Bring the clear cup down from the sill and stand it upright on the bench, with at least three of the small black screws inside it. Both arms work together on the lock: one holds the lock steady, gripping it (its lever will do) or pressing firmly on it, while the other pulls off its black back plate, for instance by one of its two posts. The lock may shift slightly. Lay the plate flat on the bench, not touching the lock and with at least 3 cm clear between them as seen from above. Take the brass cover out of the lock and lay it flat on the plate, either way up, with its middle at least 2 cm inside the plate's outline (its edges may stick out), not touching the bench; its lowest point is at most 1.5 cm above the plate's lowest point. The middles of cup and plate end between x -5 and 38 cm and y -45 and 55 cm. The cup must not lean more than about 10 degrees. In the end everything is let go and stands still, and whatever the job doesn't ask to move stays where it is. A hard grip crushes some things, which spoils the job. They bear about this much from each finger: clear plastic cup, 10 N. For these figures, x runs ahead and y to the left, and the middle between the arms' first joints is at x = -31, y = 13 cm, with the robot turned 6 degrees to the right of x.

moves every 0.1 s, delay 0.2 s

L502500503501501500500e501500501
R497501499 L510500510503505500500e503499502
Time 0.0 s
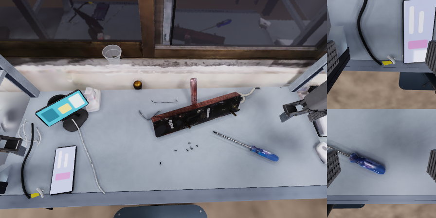C561 R609619308503600500600497504082e622589260 L398621278499600498600501505082e394599240

R497501499 L520500519505511502500e505497505
L529499527507516503500e507496507
L540498534509520503500e511494509
L551497538511524504500e513493511
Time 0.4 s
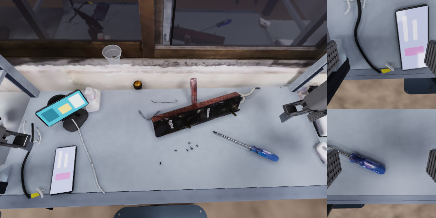C561 R609619308503600500600497504081e622589260 L403621285496600504600504494082e395598242

L560497539513528506500e515492512
L569497537514531507500e517491512
L577497533514533507500e519490513
L583497528514535508500e520489513
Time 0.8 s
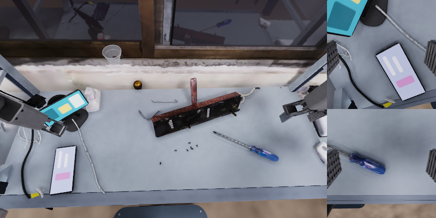C561 R609619308503600500600497504081e622589260 L425619302493597524590516459082e401594247

L589499521515537509500e521488513
L591501512515538510500e521488511
L590505503515538511500e522488510
L588508495514537511500e522488509
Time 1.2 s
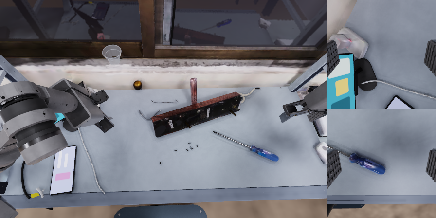C561 R609619308503600500600497504081e622589260 L461618315500589546554539425082e409589252

L582511487513535511500e521489508
L573513482513533510500e519490506
L565517478512532510500e517491505
L553518477510527510500e516492504
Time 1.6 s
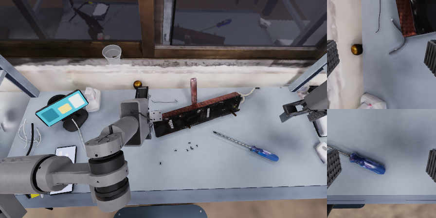C561 R609619308503600500600497504081e622589260 L497622314515579560501561420082e418584256

L545517478509523509500e515493503
L535515480507519507500e512494502
L524512484504514505500e507496501
L514508489502508503500e504498500
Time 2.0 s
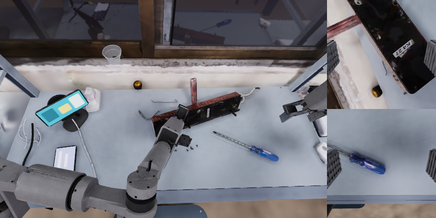C561 R609619308503600500600497504081e622589260 L519629306528573563463569437082e424581258

L505504495e501500500
L501502497
L501501498
L501501498
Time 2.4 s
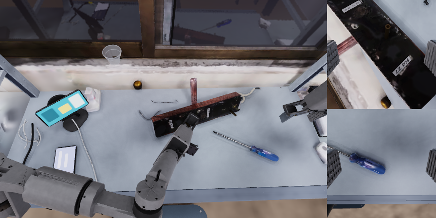C561 R609619308503600500600497504081e622589260 L524631304531572562454569443082e426580259

L501501497
L501501497
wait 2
R499500502e500499500
R494499509502498499500e499497503
R487496518505496498500e499494506
R480494526507494498500e499491509
R472492533509493498500e498488511
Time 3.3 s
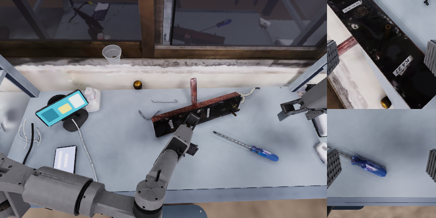C561 R607619310503600502600497506081e621588261 L524631304532572562454569444082e426580259

R466491536510492498500e498485513
R458490538511491498500e498482515
R451490537511490499500e498479516
R445490534511489500500e498477517
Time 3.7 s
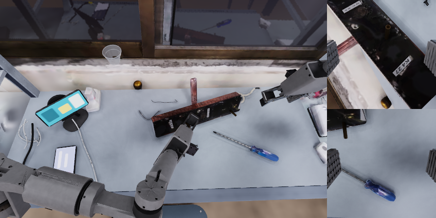C561 R593616324504598517598493516081e620583266 L524631303532572562454569444082e426580259

R443492529511490500500e498475517
R441495524510491501500e499473517
R442499518508491502500e499471517
R447503512507492502500e500470516
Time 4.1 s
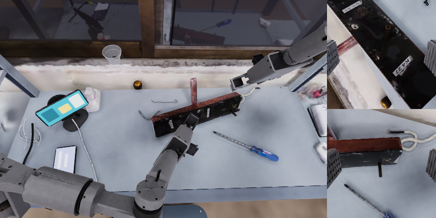C561 R568613337499594533595491529081e619573273 L524631303532572562454569444082e426580259

R453508507506494503500e501470514
R460510504505495503500e502469513
R469512502503497503500e502468512
R478514501502499503500e502468510
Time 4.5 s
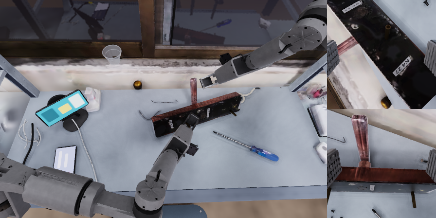C561 R545615341490590542592493538081e619561279 L524631303532572562454569444082e426580259

R487514503502500502500e502470509
R493514503501501502500e502471507
R499512504501502502500e503473506
R504510506501502502500e503477504
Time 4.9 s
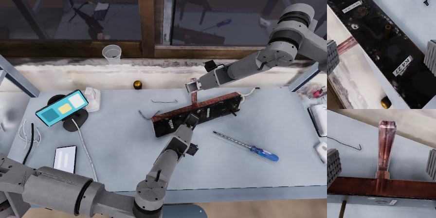C561 R536622341485589544592497539081e620548283 L524631303532572562454569444082e426580259

R506508506501503502500e503480503
R507506506501503501500e502483502
R505504504500502501500e501489501
R504502503e501493501
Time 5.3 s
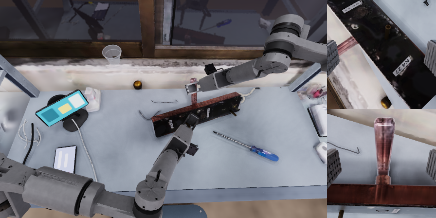C561 R537626343483588545594500535081e621539285 L524631303532572562454569444082e426580259

R502500502e501497500
R501500500
hold
hold
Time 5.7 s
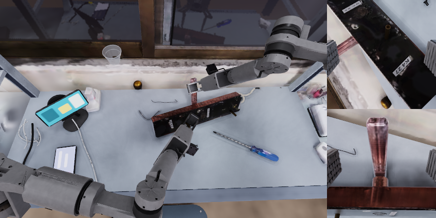C561 R538627344483587546594500534081e621536285 L524631303532572562454569444082e426580259

hold
R498502503500500500463 L502505502500500500460
R496505505500500500463 L504510504500501500460
R496506504500500500471 L504511504500501500460
R496506504500500500491 L504512504500500500477
R495506505500500500508 L504512504e504493505
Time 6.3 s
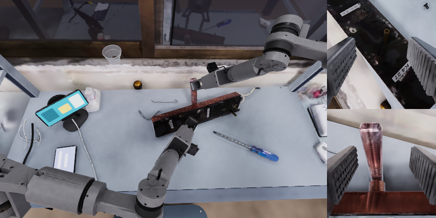C561 R539628346484587546595500532045e620537285 L526634304533572561454569444043e426580259

R496507505500500500505 L505511504e504491506
R496507504 L505509507
R497507504 L504510507
R497506504 L504510506
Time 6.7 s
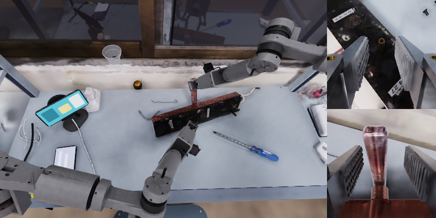C561 R537630348484587546595500533043e618539285 L528639306533572561454569444028e428579259

R498506504 L504509505
R498506503 L504509506e504492505
R498506503 L504509507e505490506
R499506503 L504507509
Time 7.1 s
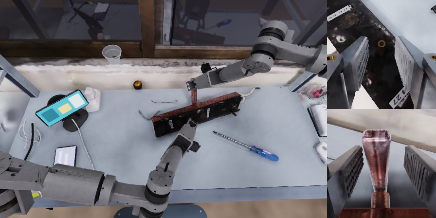C561 R536633350484587546595500533043e616541285 L529643308533572561454569444028e429579259

R499507503 L504508508
R499504502500500500473 L501505505501500500472
R499501500500500500473 L501501501500500500472
R500500500500499500481 L500500500500500500482e500496503
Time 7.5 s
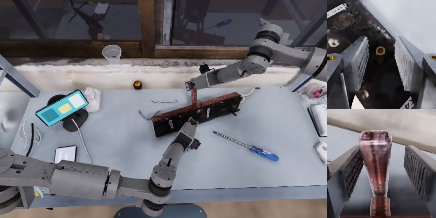C561 R535635351484587546595500533039e614542285 L531646312533572562454569444023e431577260

R500500500500500500494 L500500500500500500493
R500500500500500500494 L500499501500500500493
R499501500500500501494 L500500500500500500493
R501500500500500500504 L501498497
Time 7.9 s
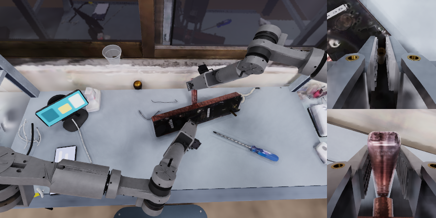C561 R534635351483587546594500534024e614543285 L531646312533571562454569444008e431576260

L501497495
L502495494
L503495492
L504494491
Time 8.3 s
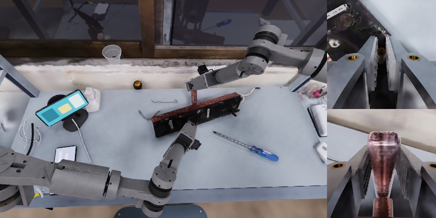C561 R534635351483587546594500535024e614543285 L531646311532572562454569444008e432576260

L504493490e505490506
L505493490e505488507
L503492492
L503492491
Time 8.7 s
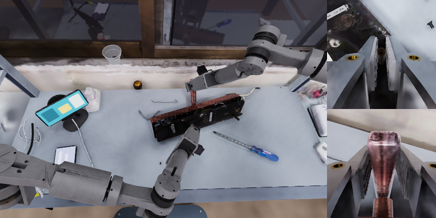C561 R533636350483587545594501535024e614543285 L533644306533572561454569444008e433575261

L504493491
R500500501500500500522 L504493491496500499493
R500500500500500500522 L504494491493501498493e497486510
R501500500500500500517 L503495495494501498493e497485510
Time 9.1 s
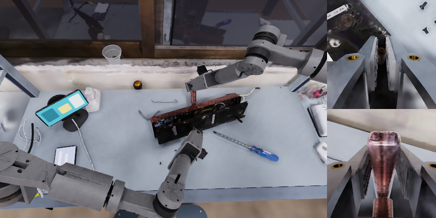C561 R533636350483587545594501534025e614543285 L534641303532573561454568443008e435572262

R501492496 L503491491490502497493
R503485491 L505488485485502496493
R504482491 L506486484483502496493
R504481491 L507486483482502495493
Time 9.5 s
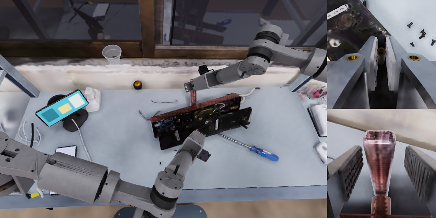C561 R534634349483587546594501534044e615542285 L536639297537579548455561435008e433568265

R502488495 L504491492491501497493
R500496499 L501496500e499492504
Le500494503
hold
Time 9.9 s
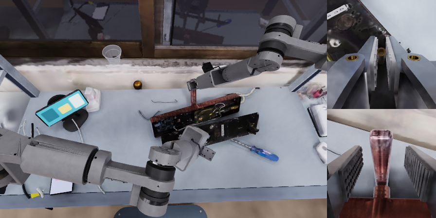C561 R535628347483587546594501534044e618538285 L538635292542585532456551426008e430564268

hold
hold
R502500498502498498462 L498502495495500499493
R504500496504496496462 L496505489490501498493
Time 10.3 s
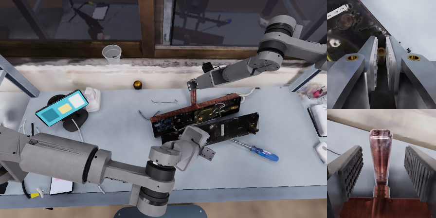C561 R535628347483587546594501534044e618538285 L538635292542584533456551426008e430563269

R505500495503495496473 L496506489490501497493
R505500496503495496493 L496506489490501497493
R505500496504495496506 L495506488489501498493
R505500495504495496506 L495505489489501498493
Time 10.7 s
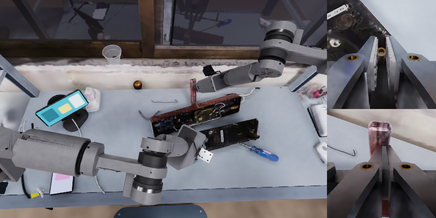C561 R537628345484586548592495539000e619537285 L537636287546586521457542420008e426564269

R505500495503495496505 L496505490491501497493
R505500495503495496505 L495505489492501498493
R505500495504495496505 L495506488492501498493e491499502
R505500496504495496505 L496505489493501498493e492499501
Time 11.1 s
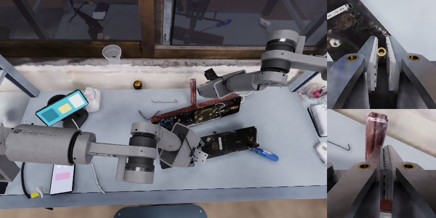C561 R539628343485584552588487545000e621536285 L535639282550586507457532416008e422565269

R504501495503495496505 L494506490493500499493
R505500495503496496505 L496506489492500498493
R505500495504495496505 L496506488492501498493
R505500496504495496506 L496506489492501498493
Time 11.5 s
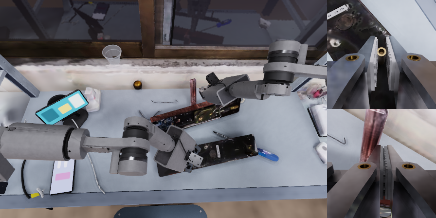C561 R541628341486582556584480551000e622535285 L534641277552585497457524413008e418566269

R505500495503496496505 L496506489492501498493
R505500495503495496505 L496506488492501498493
R505500495504495496505 L495506488492501498493
R505500496503495496505 L496505489493501498493
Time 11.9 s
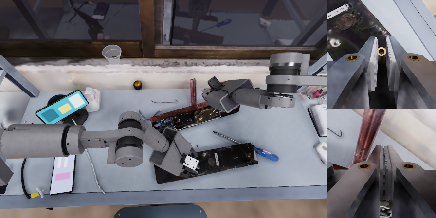C561 R544628339487579559579472555000e623534285 L532644272555582486456514412008e416570267

R504500495503495496505 L497507489491501498493
R505500495504496496505 L497508490490501498493
R504500495503495496505 L498508490490501498493
R505501495503495496505 L499510493494500498493
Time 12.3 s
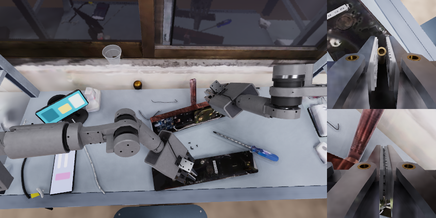C561 R546628338487577563573464559000e624534285 L530646267558578475454505411008e414573265

R505501496504495496505 L500513496
R504500495504495496505 L500513495
R505500495503495496505 L500510496
R505501495503495496505 L500508498
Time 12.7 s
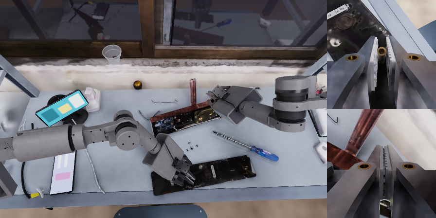C561 R547628336486574566566457562000e625533285 L530651264559574469455500411008e415577263

R505501495503495496505 L500504499500500500519
R504501495503496496505 L500501500500500500519
R505501496504496496505 L499499500504502501517
R504501495504495496505 L500496500508503502505e498488509
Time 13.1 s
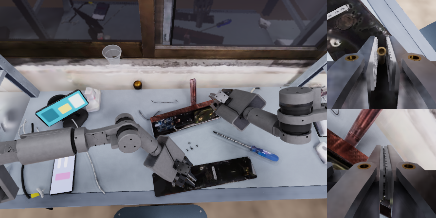C561 R550628334486571569559450563000e626533285 L531652264560574470455500411015e415578262

R505502494503494496505 L499491501513504502500e496483512
R504501495503495496505 L498487502516505502500
R505501496504495496505 L497487503517506502500
R504502495504494496505 L497487504518506502500
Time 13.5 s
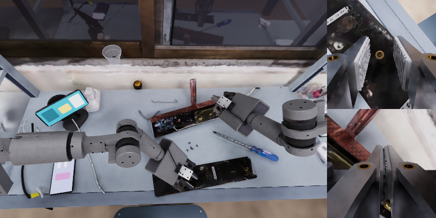C561 R552628333485568572551443564000e627533284 L531650263556580478450511414025e415574265

R504503495503495496505 L498489507518506502500
R504502496503496496505e496496502 L500491509518506503500
R504502496503496496505e495496502 L502495511514504502487
R503501496504495496505 L503497512512504502487
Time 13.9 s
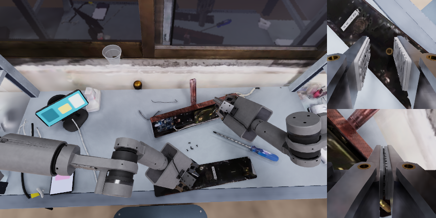C561 R554629331483564575543436564000e628534284 L530645267552585496443531424025e415568268

R503501496504495496505 L502498513512504502492
R504503495503495495505 L503498513512504501500
R505504495503495496505 L502499513511504502500
R505504494503495496505 L503499513511504502500
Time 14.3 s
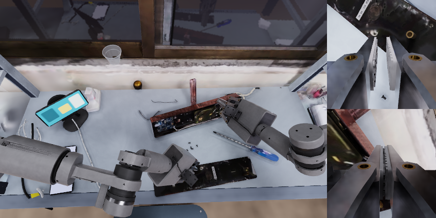C561 R557629330482561577535430563000e628533284 L531644273549587510437543435010e417566269

R506505494503495496505e498499501 L503499514512503501500
R505504494503495496505e497499501 L502500513512503502500
R505504494503495496505 L503500512511504502500
R505505495503495496505 L503500512511504501500
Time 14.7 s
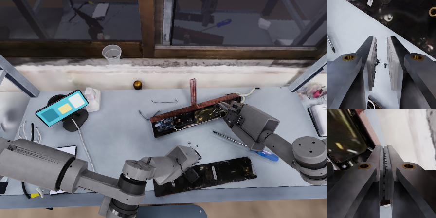C561 R559631328480558579525425561000e628534284 L531643279547585523432551447011e420565269

R506507495503495495505 L502499514512504502500
R505506495504495496505 L502500513511503502500
R504506495504495496505 L503499513511503501500
R505508495503495496505e494502501 L503499513511504502500
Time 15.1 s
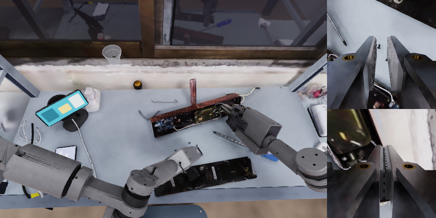C561 R561632327477555581516421558000e628535284 L533642285546582535428557461011e423565269

R504507495503495496505e493501502 L503499513512504502500
R504506496503495495505 L503499513512504502500
R504507496503495496505 L502500513511503502500
R504507495503495496505 L502500513512503502500
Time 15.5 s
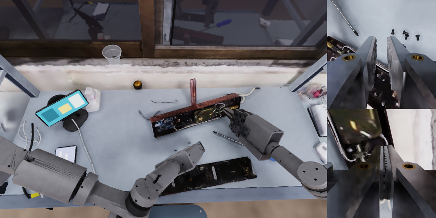C561 R563635324474552581507417555000e627537284 L534641291546576546424561476011e425566268

R504507495503495496505 L502500513514505502500
R504507496504495496505 L502500512515505502500
R504505497502497497505 L500501507510503502500
R503505497501498497505e493501502 L501501506509503501500
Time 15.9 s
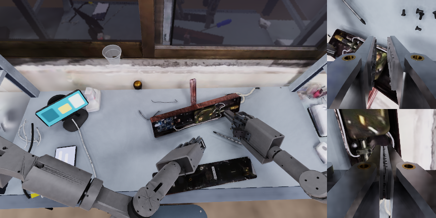C561 R564637323471549582498414551000e627539284 L535640297547567558421561493011e427567267

R503505497502497497505e493502502 L502499509511503501500
R501504497503496498505 L501501508511503502500e506500498
R502504497502497498505 L501500507510503502500e505499499
R503505497502497497505 L501500508510503502500
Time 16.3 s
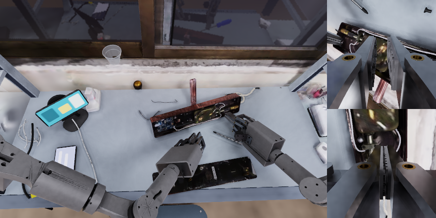C561 R566639322469547582492412547000e626541284 L535640300548558565420559506011e428569265

R502504498502497498505 L501500507508503501500
R502504497501498498505 L501500505507503501500
R501502498501499498505 L500501504505501501500
R500498500500500500505 L501498506509502501500
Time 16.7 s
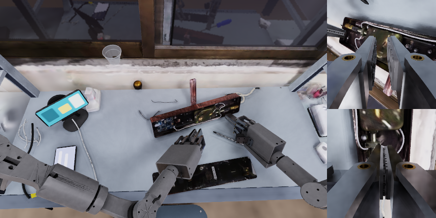C561 R567641321467546583488411544000e626543283 L536640304550550571419556518011e430570265

R500494500500500500505 L502493509515505502500
R501492500500500500505e495491503 L501493509517506503500
R500493500500500500505e494491503 L501493510518505503500
R499496501500499500505 L501497506510503501500
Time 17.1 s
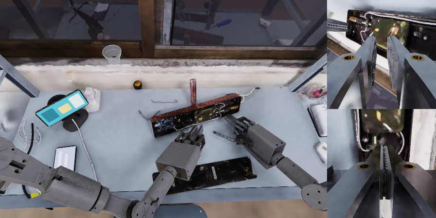C561 R566640320466546582487411544000e625542284 L537637307553539576419549531011e431571264

R499499500500500500505
R500500500500500500505
R500500500500500500505
R501500500500500500505
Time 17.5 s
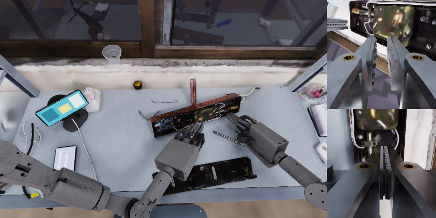C561 R567638321467546583487411544000e624540284 L537636309555531578419543540011e432573263

R499500500500500500505
R500500500500500500505
R498502504500500500505 L499503504
R497504509500500499505 L498506508
R496504511500500500505 L497506510
R495504510500500500505 L497506511
R495504510500500500505 L497506511
R495504510500500500505 L497506511500499501500
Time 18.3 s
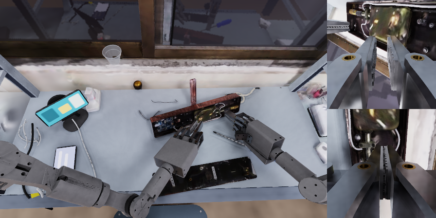C561 R566640324467546582486411544000e623540284 L537638312555531578419544540011e432573263

R496504511500500500505 L498506510
R495504511500500500505 L498506510
R495504510501500500505 L498506510
R495504510501500500505 L498507510
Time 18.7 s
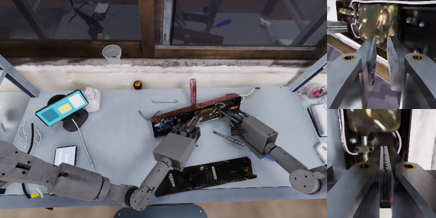C561 R564642328467546582486411544000e622540285 L535641316554531578419543539011e431573263

R496504508500500500505 L498505508
R497503506500500500505 L498503506
R498502504500500500505 L498503505e496505498
R498503504500500500505 L499503505e496506497
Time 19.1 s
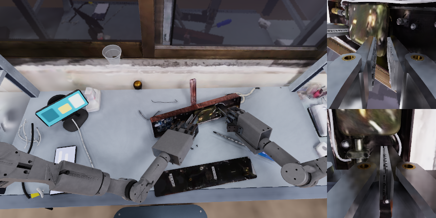C561 R562643332467545583486411543000e620541285 L534643320554531578419543539011e431574262

R496502502500500500505 L501502504
R494500499500500501505 L504501503
R493500498500500501505 L506500502
R493500498500500500505 L507500502
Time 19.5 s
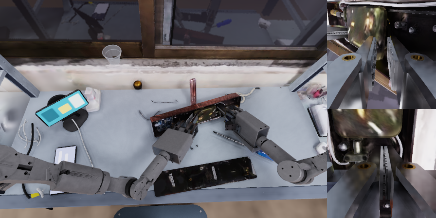C561 R561644334467545583486411543000e619542285 L535644321554531578419543540011e431575261

R493500498500500500505 L507500502
R493499498500500500505 L506499501
R496497495499500500505 L504497498
R498495493499499500505 L504495494
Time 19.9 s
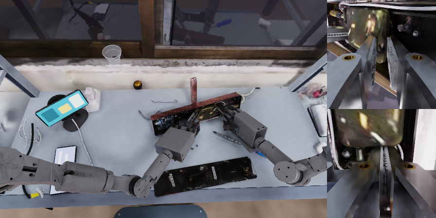C561 R560644334469545584487411543000e618542285 L536645323554531578418542539011e433575261

R498494492500499500505 L503494493
R499494492500499501505 L503493493
R498489495500499501505 L502488496
R498484498500500500505 L502482499
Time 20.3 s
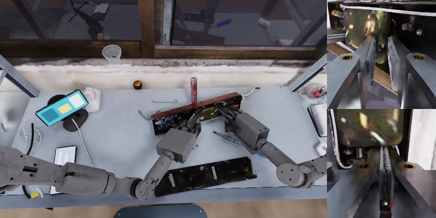C561 R561642331469545584486411543000e618540285 L537643321553532579418542538013e433575261

R497481500500500500505 L501480501
R497480500500499501505 L501479501
R497489499500499501505 L501488501
R498497499500500500505 L501496501
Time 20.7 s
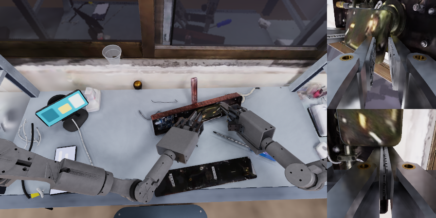C561 R561635331469545584486411543000e619536286 L537637320553532579418542538013e432572263

R497500499499500500505
R496500499499499501505
R497500499500499501505
R498500499500500500505
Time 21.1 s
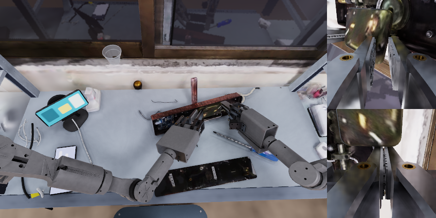C561 R561633331470546584486411543000e619534286 L537635320553532578418542539013e432570264

R497500498500500500505
R497500499500499501505
R497501499500499501505
R497500499499499500505
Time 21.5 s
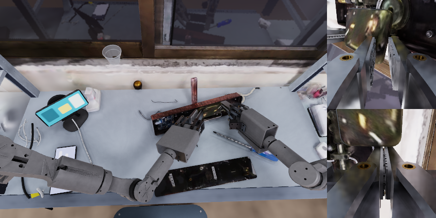C561 R561633331470545584486411543000e619534286 L537635320553532578418542539013e432570264

R497500498499500500505
R497500499500500501505
R497500499500499501505
R497500499500499500505
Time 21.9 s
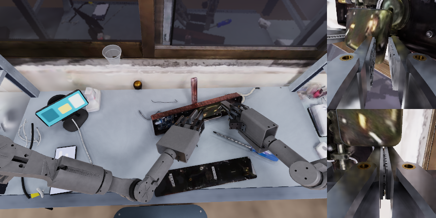C561 R561633331469546584486411543000e619533286 L537635320553532578418542539013e432570264

R497500499500500500505
R498502494496500501505 L502500495498501500500
R499504489493499501505 L503501491495501500500
R500503488492500499505 L503501490493500499500
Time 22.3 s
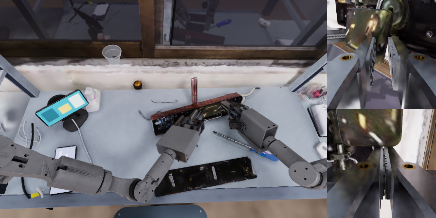C561 R561634330470546583486411544000e619533286 L537635320553532578418542538013e431570265

R499503487492501499505 L503501488492500499500
R498502487493501499505 L503500488492500499500
R499502487492501499505 L504500489492499500500
R499502487492501499505 L504501489491499500500
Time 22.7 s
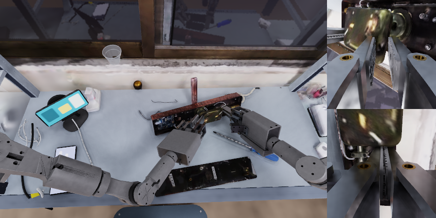C561 R562636325472556578485417554000e620528286 L538636315554540574418547534013e431568266

R499502487492501499505 L504500489492500499500
R498503487492501499505e491484501 L503501489492500499500
R499503487492501499505e491484501 L503501488491500500500
R498502487493501499505 L503500489492500500500
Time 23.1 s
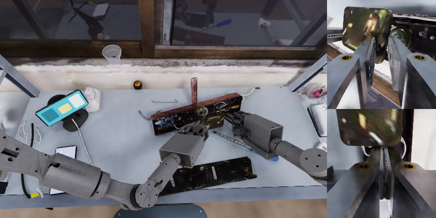C561 R564638320475566571485425565000e619522286 L540638310553549569418551526013e431566267

R498502487492501499505 L504500489492500500504
R499503486491501499505 L504502489492500500500
R499502488493501499505 L504501490493500500500
R498502487493501499505 L503501489492500500500
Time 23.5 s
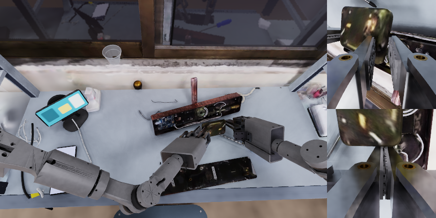C561 R565639314479575563485434574000e616516286 L541639305553558562418554519015e431563268

R499503487492501499505 L504501488492500500500
R499503488493501500505 L504500490492500500500
R499502487492501499505 L504501489492500500500
R499503486491501499505e488484498 L504501489492500500500
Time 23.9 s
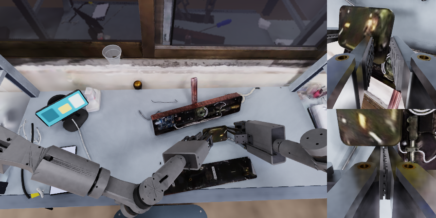C561 R566641308482582554485443581000e614510286 L542640300552565555418556512017e431560270

R498502488493501499505 L504501489492501500500
R499502487493501499505 L504501489492501500500
R498503487492501499505 L504501489492500500500
R499503487492501499505 L504501489492500500500
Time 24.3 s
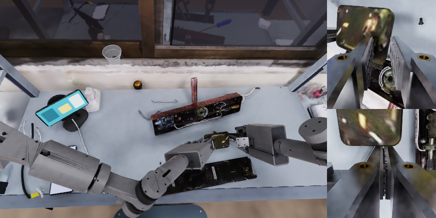C561 R567643302486589544486454588000e611505285 L543642295552571546418557505017e432557271

R499502487493501499505 L504501490492501500500
R499502486492501499505 L504501489492501500500
R498503487492501499505 L503501490492501500500
R498503488492501500505 L504501489492501500500
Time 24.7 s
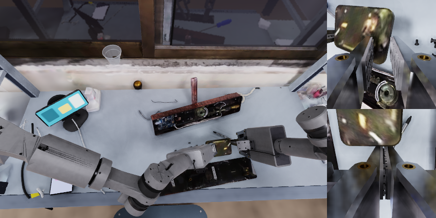C561 R569644296490594534487465593000e607501284 L544643290553577536418557498017e433554272

R499503487492501500505 L504502490492501500500
R499502488493501499505 L504502490492501500500
R498502487492501499505 L503502489492501501500
R499503487492501499505 L503502489492501501500
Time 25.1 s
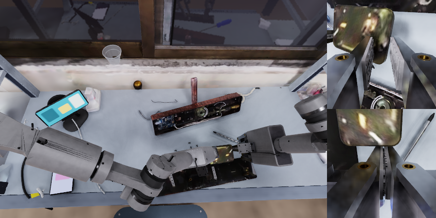C561 R570646291492597522488477597000e602497283 L545645285553581526418556492017e434551273

R499503488493502499505 L504501490492501500500
R498504488492501499505 L504503491492501500500
R498506487491501499505 L503505490491501501500
R498506488492503499505 L503505491492501501500
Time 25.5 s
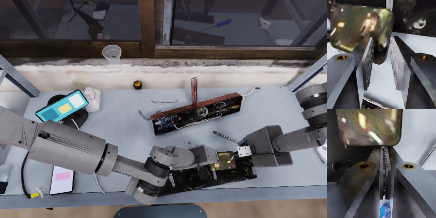C561 R571647285496599510489489599000e599496283 L546646280552584514417554487017e436547273

R498507489495502500505 L504505492496500500500
R497508491499500501505 L503506492
R497510493500499501505 L502509493
R497511493500499501505 L502510494
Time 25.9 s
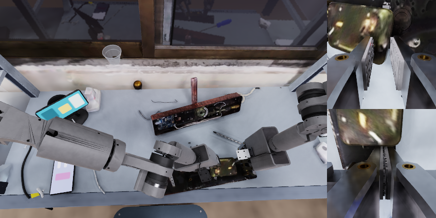C561 R572650280498600501492498600000e604501284 L547649276551586506416552483017e439545273

R497511494500500501505 L502510495
R497511494499500501505 L502511495
R500507497499499501505 L498506497
R503502499500500501505 L494501498
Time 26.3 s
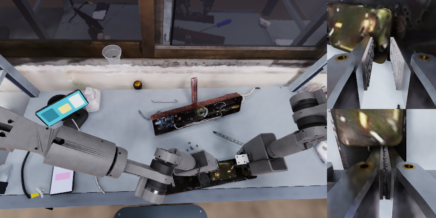C561 R573655278498600501492498600000e600503285 L548653274552585506416552483017e440549271

R503499500500500501505 L492500499
R506499500500500500505 L492500500
R505489500500500500505 L493489500
R502479500500500500505 L493479500
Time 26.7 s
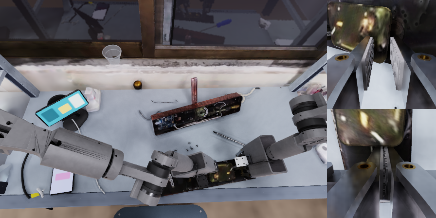C561 R572656277496600501491499600000e601504285 L546654273553585506417553483017e438550272

R502475502501500500505 L494474501
R502474501500500500505 L493475501
R500480502500500500523e515486495 L490479504500492500540
R498485504501500501523 L487482507500484500540
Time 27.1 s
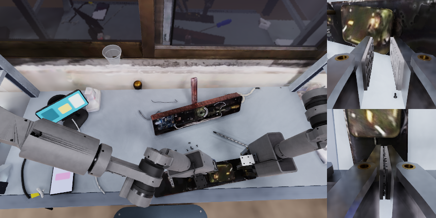C561 R573648276496600500490499600000e605498284 L543646272553585506417553483017e433546274

R498487503500500501517 L486484505500482499540
R499488503 L486485505500481499534
R499488502 L487485505499482500522
R499488502 L487485505499482500512
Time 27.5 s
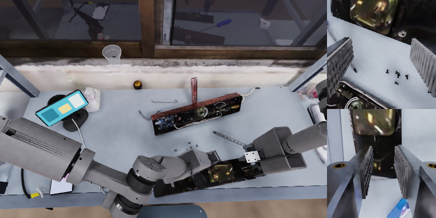C561 R573641277495600500490499600022e610493282 L538638275550584519423553464063e428547275

R498488503 L486484506500481500500
R498488503 L487485505500482500500
R498487503 L487484506500482499500
R498487503 L487484506500482499500
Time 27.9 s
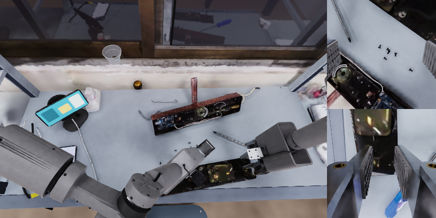C561 R572636278495600500490499600022e613490281 L531631279542585532437553443079e428548275

R499493502 L493491502500490500500
L501498499
hold
hold
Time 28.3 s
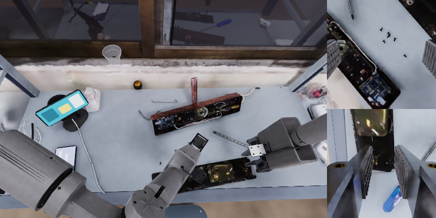C561 R571632279495600500490499600022e615487279 L527626280536584540450554432079e430548274

hold
L502498501500499499500e499502500
L510493505499496494500e497507499
L519487510498492488500e494514497
L524481518497488484500e492521495
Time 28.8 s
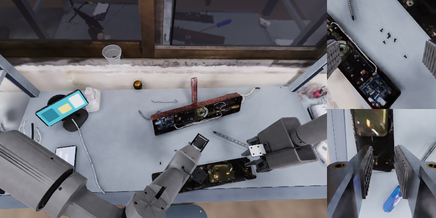C561 R571632279495600500490499600022e615487279 L528626280537584540452555431079e430550274

L525475526495484479500e489526493
L522470535494480475500e486531490
L515468545494477474500e485535487
L504468557493474472500e484539483
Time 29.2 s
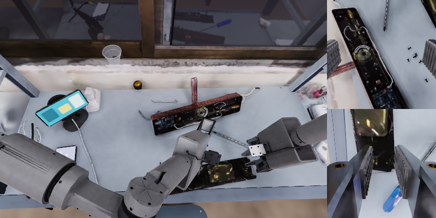C561 R571632279495600500490499600022e615487279 L538615291551573547484561422079e426559271

L489472565493472471500e481541480
L472479570493471472500e481540477
L454488574494469473500e480541473
L438498573494469475500e481539470
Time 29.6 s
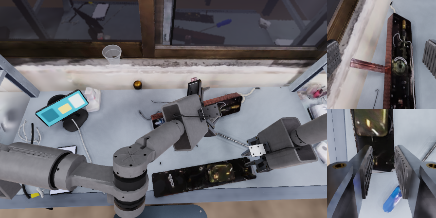C561 R571632279495600500490499600022e615487279 L537601316556552564541550423079e419575264

L426509567495470479500e481537468
L416517560496470481500e483534467
L412526548497472484500e483531466
L412532537498475487500e484526467
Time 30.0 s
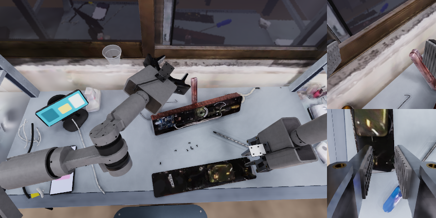C561 R571632279495600500490499600022e615487279 L509599346539538584584523451079e412590251

L417533527499478490500e485522469
L426532517499481493500e488518472
L440527509499486495500e491514477
L457520505499490497500e493510483
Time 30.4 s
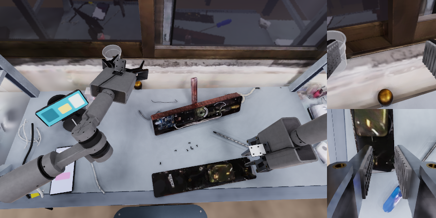C561 R571632279495600500490499600022e615487279 L473610359513534593599506484079e406601238

L475513502499494498500e497505491
L490505500e498502496
L498502500
hold
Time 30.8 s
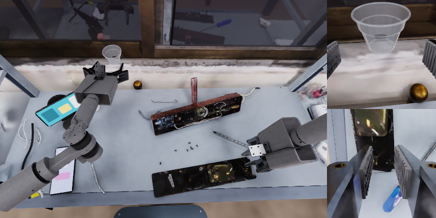C561 R571632279495600500490499600022e615487279 L456618361502534594600501497079e404604232

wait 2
L500502505
L500504510
L500504512
L500504512e497492513
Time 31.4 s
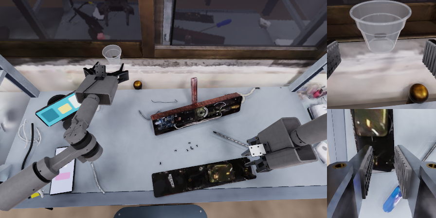C561 R571632279495600500490499600022e615487279 L457619362503534594600501497079e404604232

L501504512e496491514
L500503513
L501502512
L501502512
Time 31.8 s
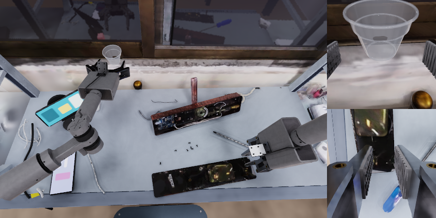C561 R571632279495600500490499600022e615487279 L457621367503534594600500497079e404601236

L501501512
L500500513e499490513
L500499508501500500484e497492510
L501498502501500501484
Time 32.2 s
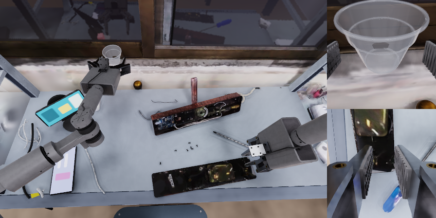C561 R571632279495600500490499600022e615487279 L457622372503534594600500497079e405599240

L501500500500500501488
hold
hold
hold
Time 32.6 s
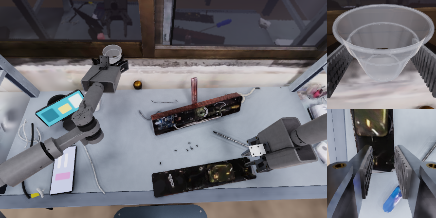C561 R571632279495600500490499600022e615487279 L457621374502533594600501497060e404598242

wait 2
L500495500
L500490500
L500483498
L500478496
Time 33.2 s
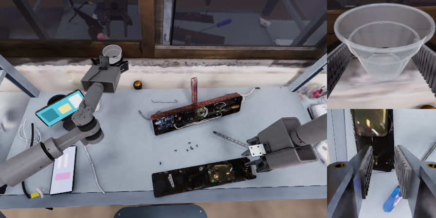C561 R571632279495600500490499600022e615487279 L457620373502534594600501497062e404598242

L499477489
L499478482e488499499
L499488488e491499500
L500497498
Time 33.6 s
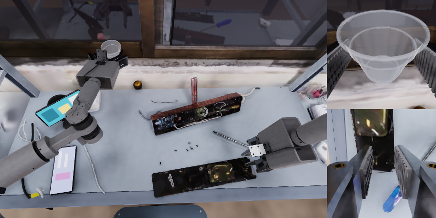C561 R571632279495600500490499600022e615487279 L457611370502533594600501497062e402597243

hold
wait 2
L502507492501501501500e498504494
L509524470502503503500e491512481
L519546440502507506500e483520465
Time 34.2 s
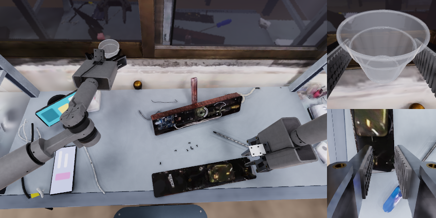C561 R571632279495600500490499600022e615487279 L457609368502533594600501497062e400598241

L529560410501511506500e477524450
L539566385499515503500e475524439
L543561370498517500500e476520435
L540548370496516497500e479514438
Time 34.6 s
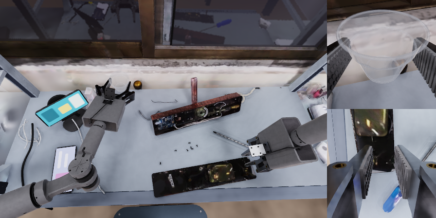C561 R571632279495600500490499600022e615487279 L468627339512530595598508485062e393605226

L532533389495513495500e485508449
L519517429496508496500e491504467
L505509472497502499500e497501487
L500501495
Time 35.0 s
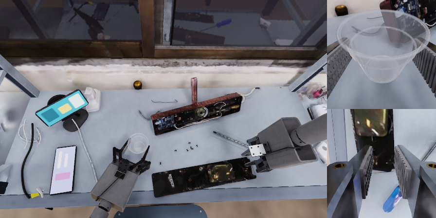C561 R571632279495600500490499600022e615487279 L486644291534533588593502464062e387610204

hold
hold
hold
L500506500
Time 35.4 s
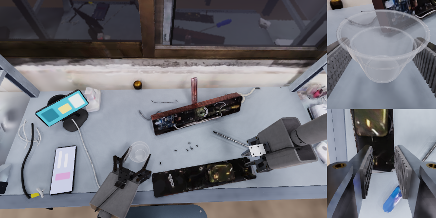C561 R571632279495600500490499600022e615487279 L487645288534534588593501463062e386610201

L500512500
L500513500
L500513500
L500513500
L500513500
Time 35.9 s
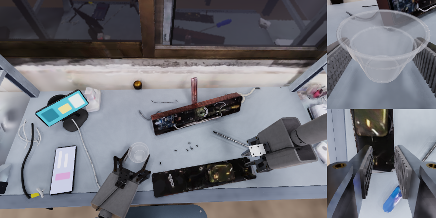C561 R571632279495600500490499600022e615487279 L486650288534534588593501464062e386610201

L500508500500501500519
L500502500500501500519
L500500500500500500514
L500500500
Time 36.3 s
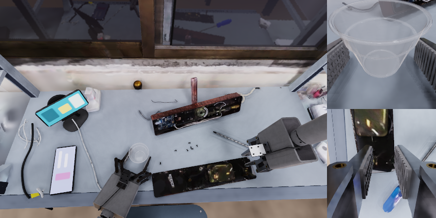C561 R571632279495600500490499600022e615487279 L486654288535534587593500463071e387611201

hold
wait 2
L498494496
L496488492
L493481486
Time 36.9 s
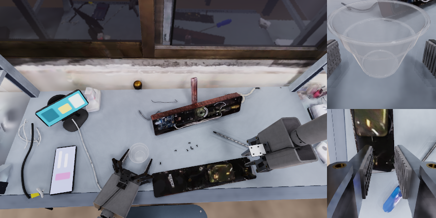C561 R571632279495600500490499600022e615487279 L487653288535534587593500463079e386610201

L492476482
L483474484500497500500
L474473486500494500500
L465472488500491500500
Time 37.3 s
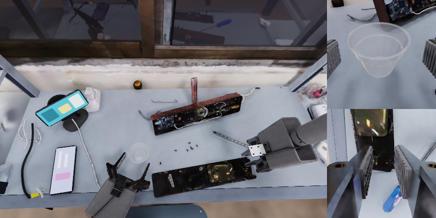C561 R571632279495600500490499600022e615487279 L484644282534533588593500463079e383610196

L459473491500489500500
L457473492499489500500
L457473491499489500500
L456472491500488500500
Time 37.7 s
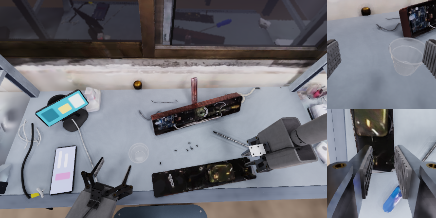C561 R571632279495600500490499600022e615487279 L468631277522533592597501477079e379609186

L457472492500488500500
L476485495499494499500
L495498498e500499490
Le502500493
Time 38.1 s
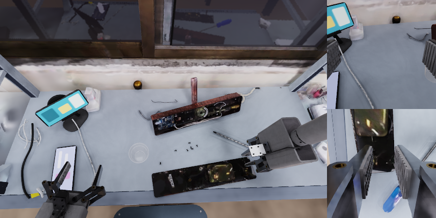C561 R571632279495600500490499600022e615487279 L451620273506533594600501493079e376607177

hold
hold
hold
R495502503e495503502
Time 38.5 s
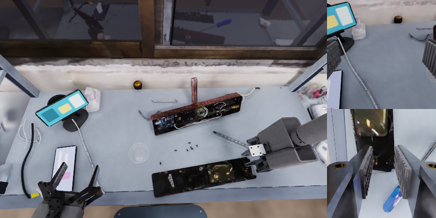C561 R571632279495600500490499600022e614488280 L450620273506534594600500493079e375606174

R480507513502500499500e484512507
R459514523504502498500e471526512
R437519526504503498500e459540515
R423522523504506499500e452549513
R413524513502511501500e447556508
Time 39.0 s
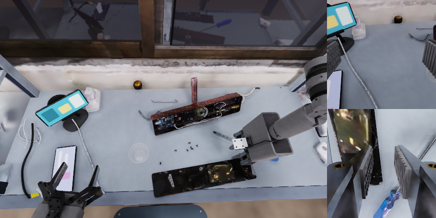C561 R560636286498600505493495600022e606495282 L450620273506534594600500493079e375606174

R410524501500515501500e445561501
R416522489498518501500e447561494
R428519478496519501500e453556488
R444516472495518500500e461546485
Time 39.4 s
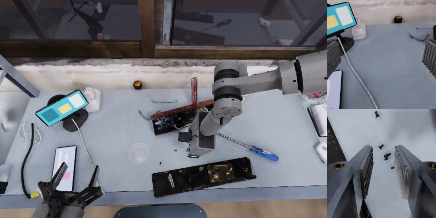C561 R524645291499600508513492599022e585518284 L450620273506534594600500493079e375606174

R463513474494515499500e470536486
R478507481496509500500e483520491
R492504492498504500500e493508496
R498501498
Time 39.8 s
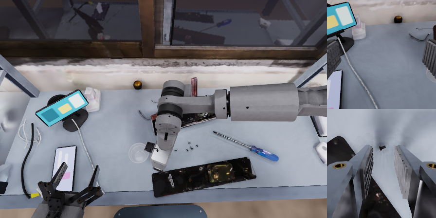C561 R504651280501600502536498593022e570535278 L450620273506534594600500493079e375606174

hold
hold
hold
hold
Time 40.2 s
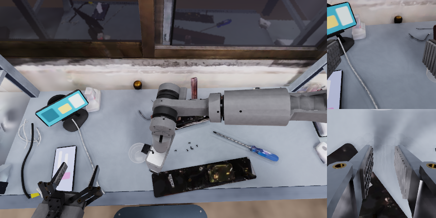C561 R503652279501600501538499593022e568537277 L450620273506534594600500493079e375606174

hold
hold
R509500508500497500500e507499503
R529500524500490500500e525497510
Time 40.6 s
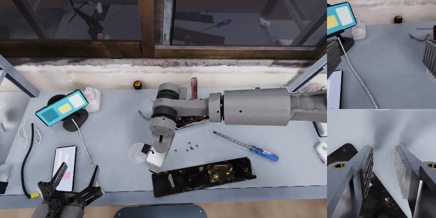C561 R503652279501600501538499593022e569537278 L450620273506534594600500493079e375606174

R545500536500486500500e539496514
R538500529501490500500e532496510
R518500513500496500500e514498504
R504500504
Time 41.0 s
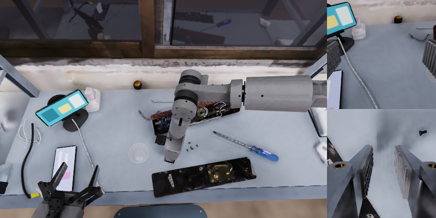C561 R515652290502600501523498597022e578536282 L450620273506534594600500493079e375606174

hold
hold
hold
R499505499
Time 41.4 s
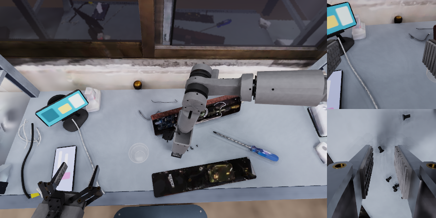C561 R518652292502600501521498598022e582535283 L450620273506534594600500493079e375606174

R499511499501501499500
R499513498
R499513498
R499507498500500500483
R500502499500500500483
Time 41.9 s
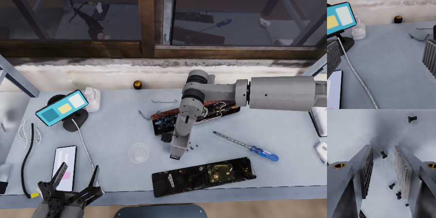C561 R518656291502600502522498598022e580537282 L450620273506534594600500493079e375606174

R500501501500500500490
hold
hold
hold
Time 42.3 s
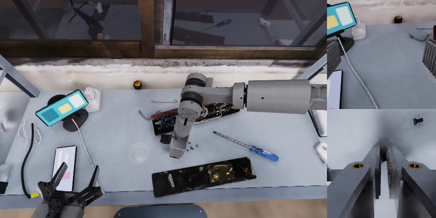C561 R517657291502600501522498598006e579539282 L450620273506534594600500493079e375606174

R499493500500500500505
R498486499
R484480499501501503500
R469475498502503507500
R462473497503503508500
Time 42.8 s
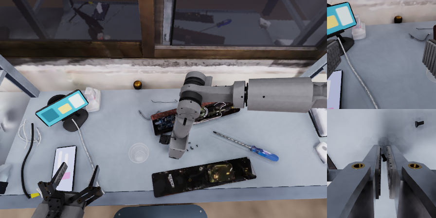C561 R515654290502600502521498598006e579537282 L450620273506534594600500493079e375606174

R461475497503502507500
R461476496502502508500
R460475495502503508500
R461475496502503507500
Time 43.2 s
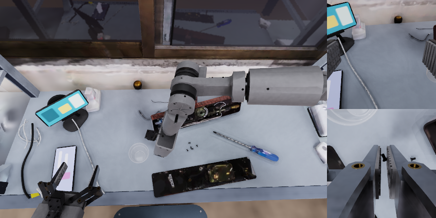C561 R501643289491599505527498596006e576531281 L450620273506534594600500493079e375606174

R460475496502502508500
R478486498502501505500
R496497500
hold
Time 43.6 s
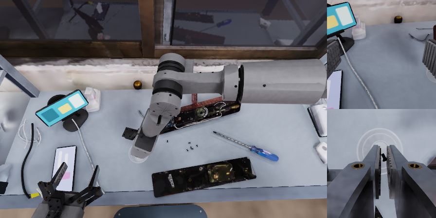C561 R484633287479598508531499595006e571527280 L450620273506534594600500493079e375606174

hold
hold
R501506498
R502511496
R503513496
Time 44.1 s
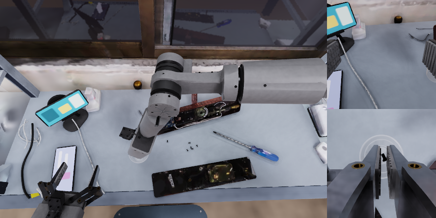C561 R484633287479597509531498595006e571527280 L450620273506534594600500493079e375606174

R502513497
R501513497499500499500
R501513497
R500514499
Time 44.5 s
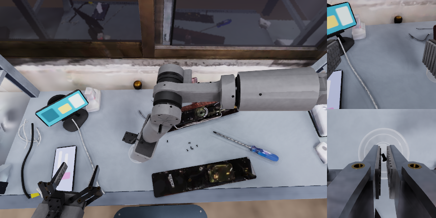C561 R485638285479597509531498595006e571530279 L450620273506534594600500493079e375606174

R500514499
R500514499
R500513499
R500514500
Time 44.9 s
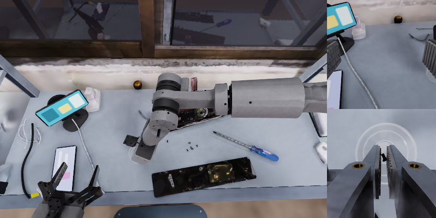C561 R485644285480598508531499595006e570534279 L450620273506534594600500493079e375606174

R500514500
R500508500500500500514
R500502499500500500510
R500500500500500500507
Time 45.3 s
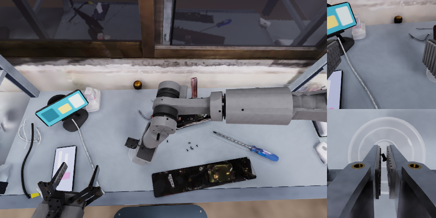C561 R485649285480598508531499595006e569537278 L450620273506534594600500493079e375606174

Re503504500
hold
hold
R501482499
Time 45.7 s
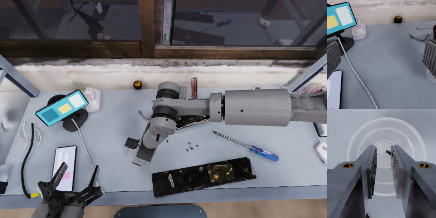C561 R484649285480598508531498595015e569538278 L450620273506534594600500493079e376606174

R502464500
R515460499500499501509
R530465498501500501509
R520481501501500500507
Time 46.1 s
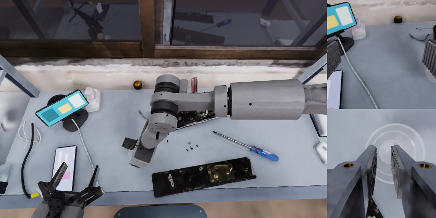C561 R485640283479598507529499596015e571533279 L450620273506534594600500493079e376606174

R506494502
R501500502
hold
hold
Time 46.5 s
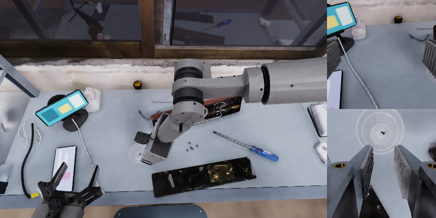C561 R493634284479598508530498595022e579526283 L450620273506534594600500493079e376606174

hold
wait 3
R500502506500505499500e499505499
R502508522498517498500e497520498
R509519536495530496500e496536496
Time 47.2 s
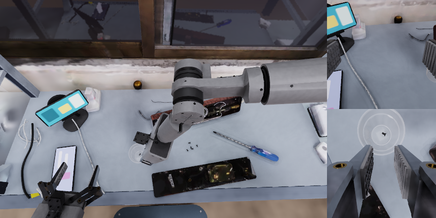C561 R493634284480598508532498595022e579528282 L450620273506534594600500493079e376606174

R522530535492539494500e495545492
R536538526490542491500e496546490
R540537509489536490500e496540489
R530526500492524493500e499525493
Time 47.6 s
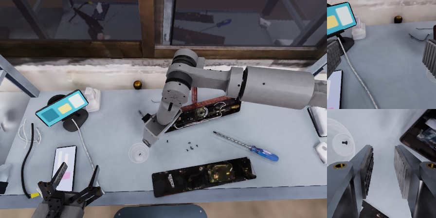C561 R500643299492599508572500570022e577540280 L450620273506534594600500493079e376606174

R511511498497509498500e500510497
R501503499
hold
hold
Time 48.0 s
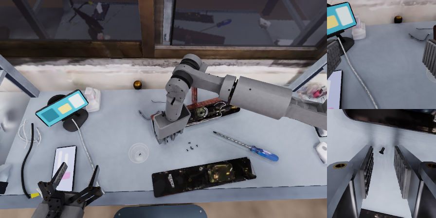C561 R510652300502600500589498546022e577551278 L450620273506534594600500493079e376606174

hold
R500505500
R500511500
R500513499
R500513499
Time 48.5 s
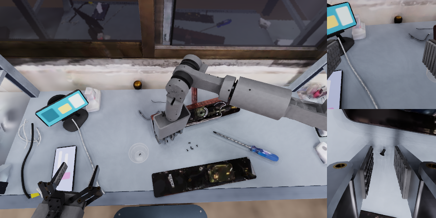C561 R510653300502600500589498546022e576551278 L450620273506534594600500493079e376606174

R499507499499500500483
R500502499499500500483
R500500500500500500490
hold
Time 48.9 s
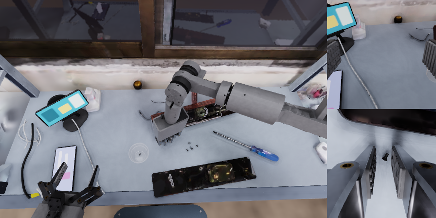C561 R510657300502600499589499546011e575553276 L450620273506534594600500493079e376606174

hold
hold
R500493500500500500506
R500485500
R495482498501495501500
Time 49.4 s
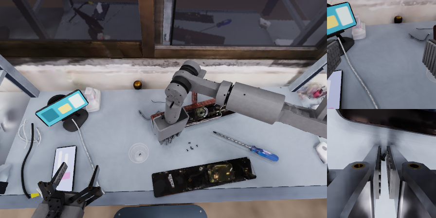C561 R510657300502600499589499547005e575553277 L450620273506534594600500493079e376606174

R489481496502490502500
R484484493503487503500
R482487492503486504500
R482487492503485504500
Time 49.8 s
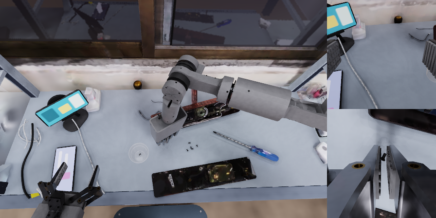C561 R506650297500600501583500555005e576550278 L450620273506534594600500493079e376606174

R482487492504485503500
R482487491504485503500
R481487491503485504500
R482487492503485504500
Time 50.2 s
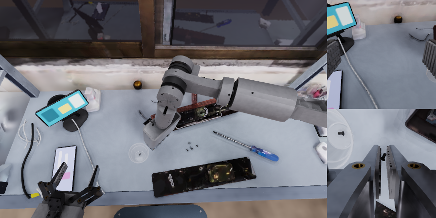C561 R498644293494600505569501572005e576548278 L450620273506534594600500493079e376606174

R482487492503485504500
R482488492503485504500
R482488491504485504500
R482487491504485504500
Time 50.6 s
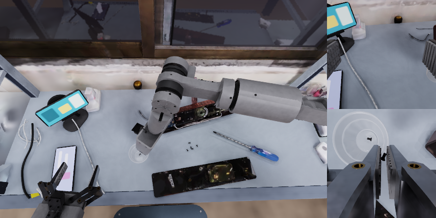C561 R491639289486599507550501587005e575546279 L450620273506534594600500493079e376606174

R482487491503485503500
R490492495502492502500
R497498499
hold
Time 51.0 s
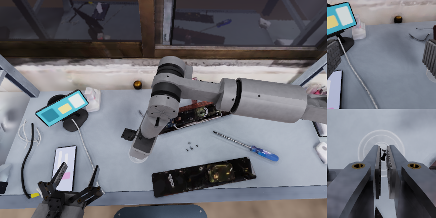C561 R484634286480598508531499595005e574544279 L450620273506534594600500493079e376606174

hold
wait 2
R501505499
R502510498
R503512498
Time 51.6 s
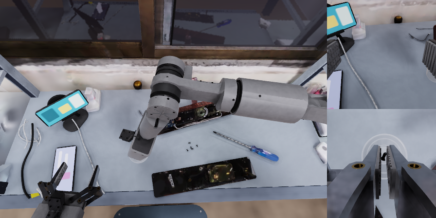C561 R483634286479597508530499595005e574544279 L450620273506534594600500493079e376606174

R502512499
R502512499
R501512499
R501513499
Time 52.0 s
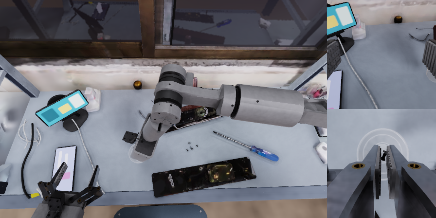C561 R485639286479597508530498595005e575547279 L450620273506534594600500493079e376606174

R500513499
R500513499
R500513500
R500513500
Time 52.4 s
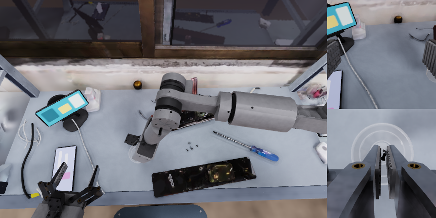C561 R485644286479597508531498595005e575550278 L450620273506534594600500493079e376606174

R500512500
R500507499499500500514
R500502499499500500510
R500500500500500500507
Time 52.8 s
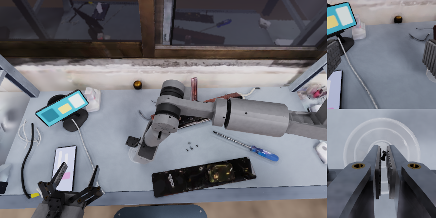C561 R485649286479597508530498595006e575552277 L450620273506534594600500493079e376606174

hold
hold
hold
R500482500
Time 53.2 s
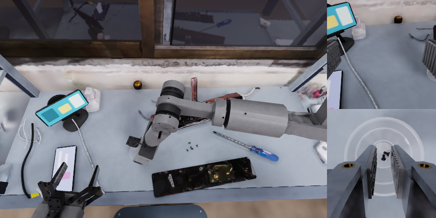C561 R485649286479597508530499595015e575552277 L450620273506534594600500493079e376606174

R501464499
R515461498501500500509
R531465498501500500509
R522481500500500500507
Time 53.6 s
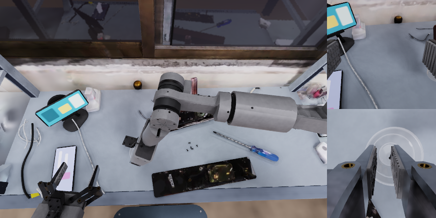C561 R485640284478597507530499596015e576548278 L450620273506534594600500493079e376606174

R506495502
hold
hold
hold
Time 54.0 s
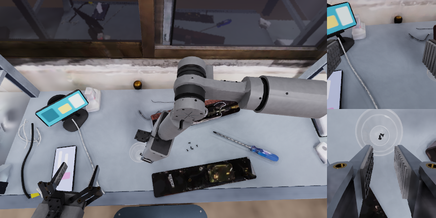C561 R493633285479597508531498595022e584543282 L450620273506534594600500493079e376606174

R505503502500498499500e502500500
R518509507501494496500e508499502
R535517512501491494500e516499504
R549523515501487492500e525499505
R560526517500485490500e528499504
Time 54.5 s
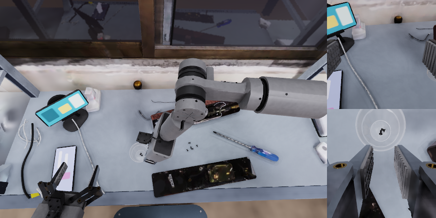C561 R497636286481598507523497597022e586543282 L450620273506534594600500493079e376606174

R563526515499485490500e529498504
R563524513498486491500e529498503
R559520510498487492500e527498502
R545514507498490494500e521498501
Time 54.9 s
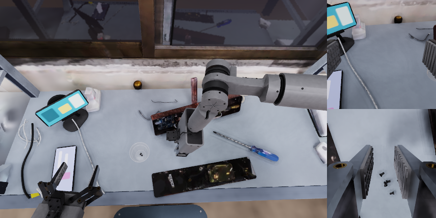C561 R522646293494600504499496600022e596543285 L450620273506534594600500493079e376606174

R528509504498494496500e513499500
R511504502e505500500
R502501500
hold
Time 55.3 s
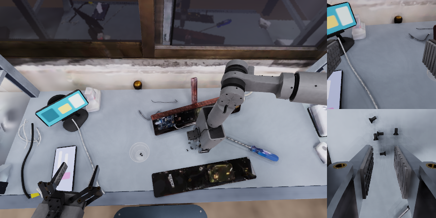C561 R538652296502600502486499599022e604542285 L450620273506534594600500493079e376606174

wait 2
R501505500
R502511500
R503513499
R502513499500500501500
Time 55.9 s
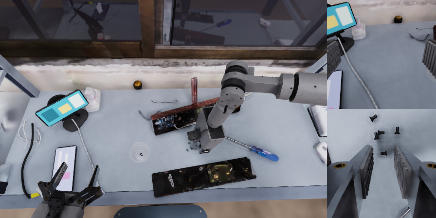C561 R538653296502600501486499599022e604543285 L450620273506534594600500493079e376606174

R501508500500501501483
R501502500500501500483
R501500500501500500490
hold
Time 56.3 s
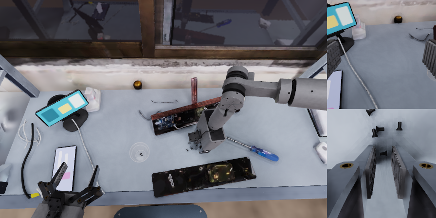C561 R539657296501600501487499599011e605545285 L450620273506534594600500493079e376606174

hold
hold
R499493500
R498485500
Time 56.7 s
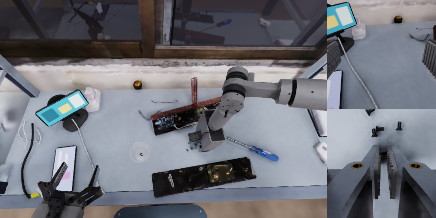C561 R539657296501600502487498599006e605545285 L450620273506534594600500493079e376606174

R482479498500504502500
R466474497500508504500
R461474495501508505500
R459474494501508505500
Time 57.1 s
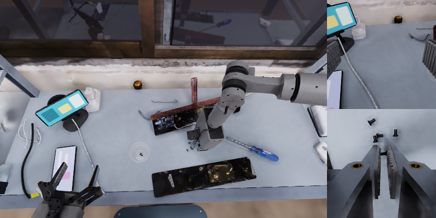C561 R535651296500600502492498600006e604542285 L450620273506534594600500493079e376606174

R475485496501504503500
R494496499
hold
hold
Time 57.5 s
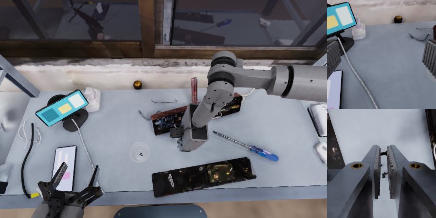C561 R521642293493600503500497600006e597539285 L450620273506534594600500493079e376606174

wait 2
R489500500500502501500e494503499
R461498498501509505500e478509496
R432494493502515509500e462513492
R421492486501516510500e454515488
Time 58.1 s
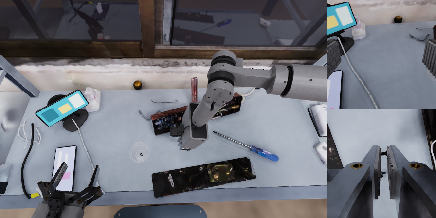C561 R518642294493600504505496600006e595540285 L450620273506534594600500493079e376606174

R427492482500515510500e457514486
R453494486499510507500e472509490
R480497493499504503500e488504495
R496500498
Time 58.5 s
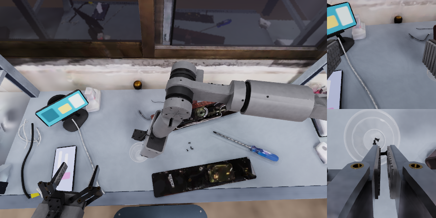C561 R488639287480598508527498596006e579545280 L450620273506534594600500493079e376606174

hold
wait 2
R500505500
R499510500
R500513499
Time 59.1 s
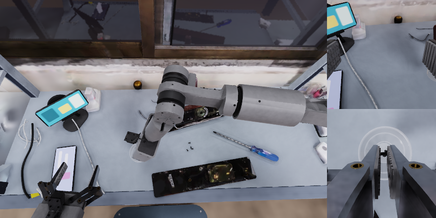C561 R486639286478597508530499595006e577547279 L450620273506534594600500493079e376606174

R500513499
R499513499
R500512500
R500512499
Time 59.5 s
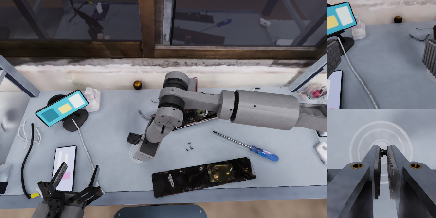C561 R486644287479597508531499595006e576549278 L450620273506534594600500493079e376606174

R499513499
R499507499501499500509
R500502499501499500509
R500500500500500500507
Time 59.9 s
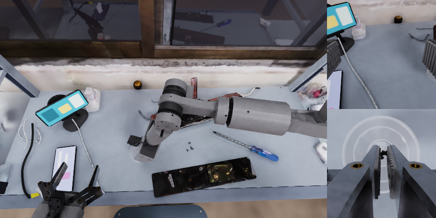C561 R486649287479597508530499595007e576552277 L450620273506534594600500493079e376606174

hold
hold
hold
hold
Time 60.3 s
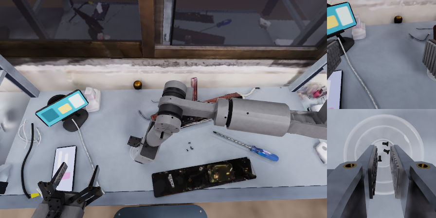C561 R486650287479597509530498595013e576552277 L450620273506534594600500493079e376606174

R502480500
R503461500
R517456498
R535460497
R543463496500500499510
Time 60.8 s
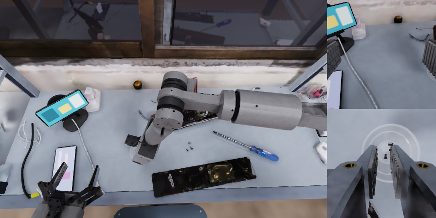C561 R487639285478597508529499596013e578547279 L450620273506534594600500493079e376606174

R542465496500500499510
R525479498501500500508
R507494502
hold
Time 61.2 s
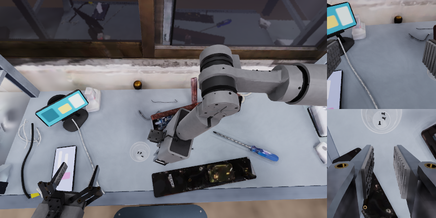C561 R503625283479598508529498596021e593537285 L450620273506534594600500493079e376606174

hold
hold
hold
hold
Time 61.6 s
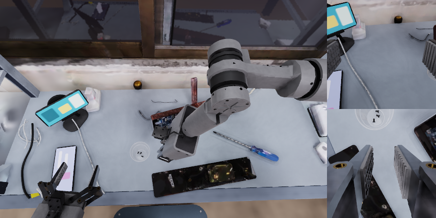C561 R504624285479597509530497595022e595536286 L450620273506534594600500493079e376606174

hold
hold
hold
hold
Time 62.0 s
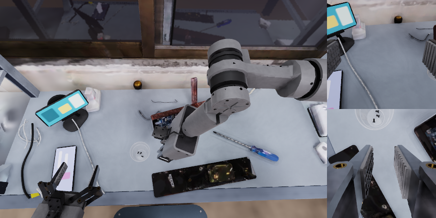C561 R504624285479597509530498595022e595536286 L450620273506534594600500493079e376606174

hold
hold
hold
hold
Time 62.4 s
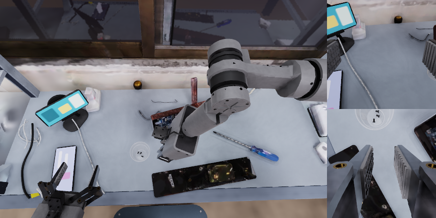C561 R504624285479597509530498595022e595536286 L450620273506534594600500493079e376606174

done
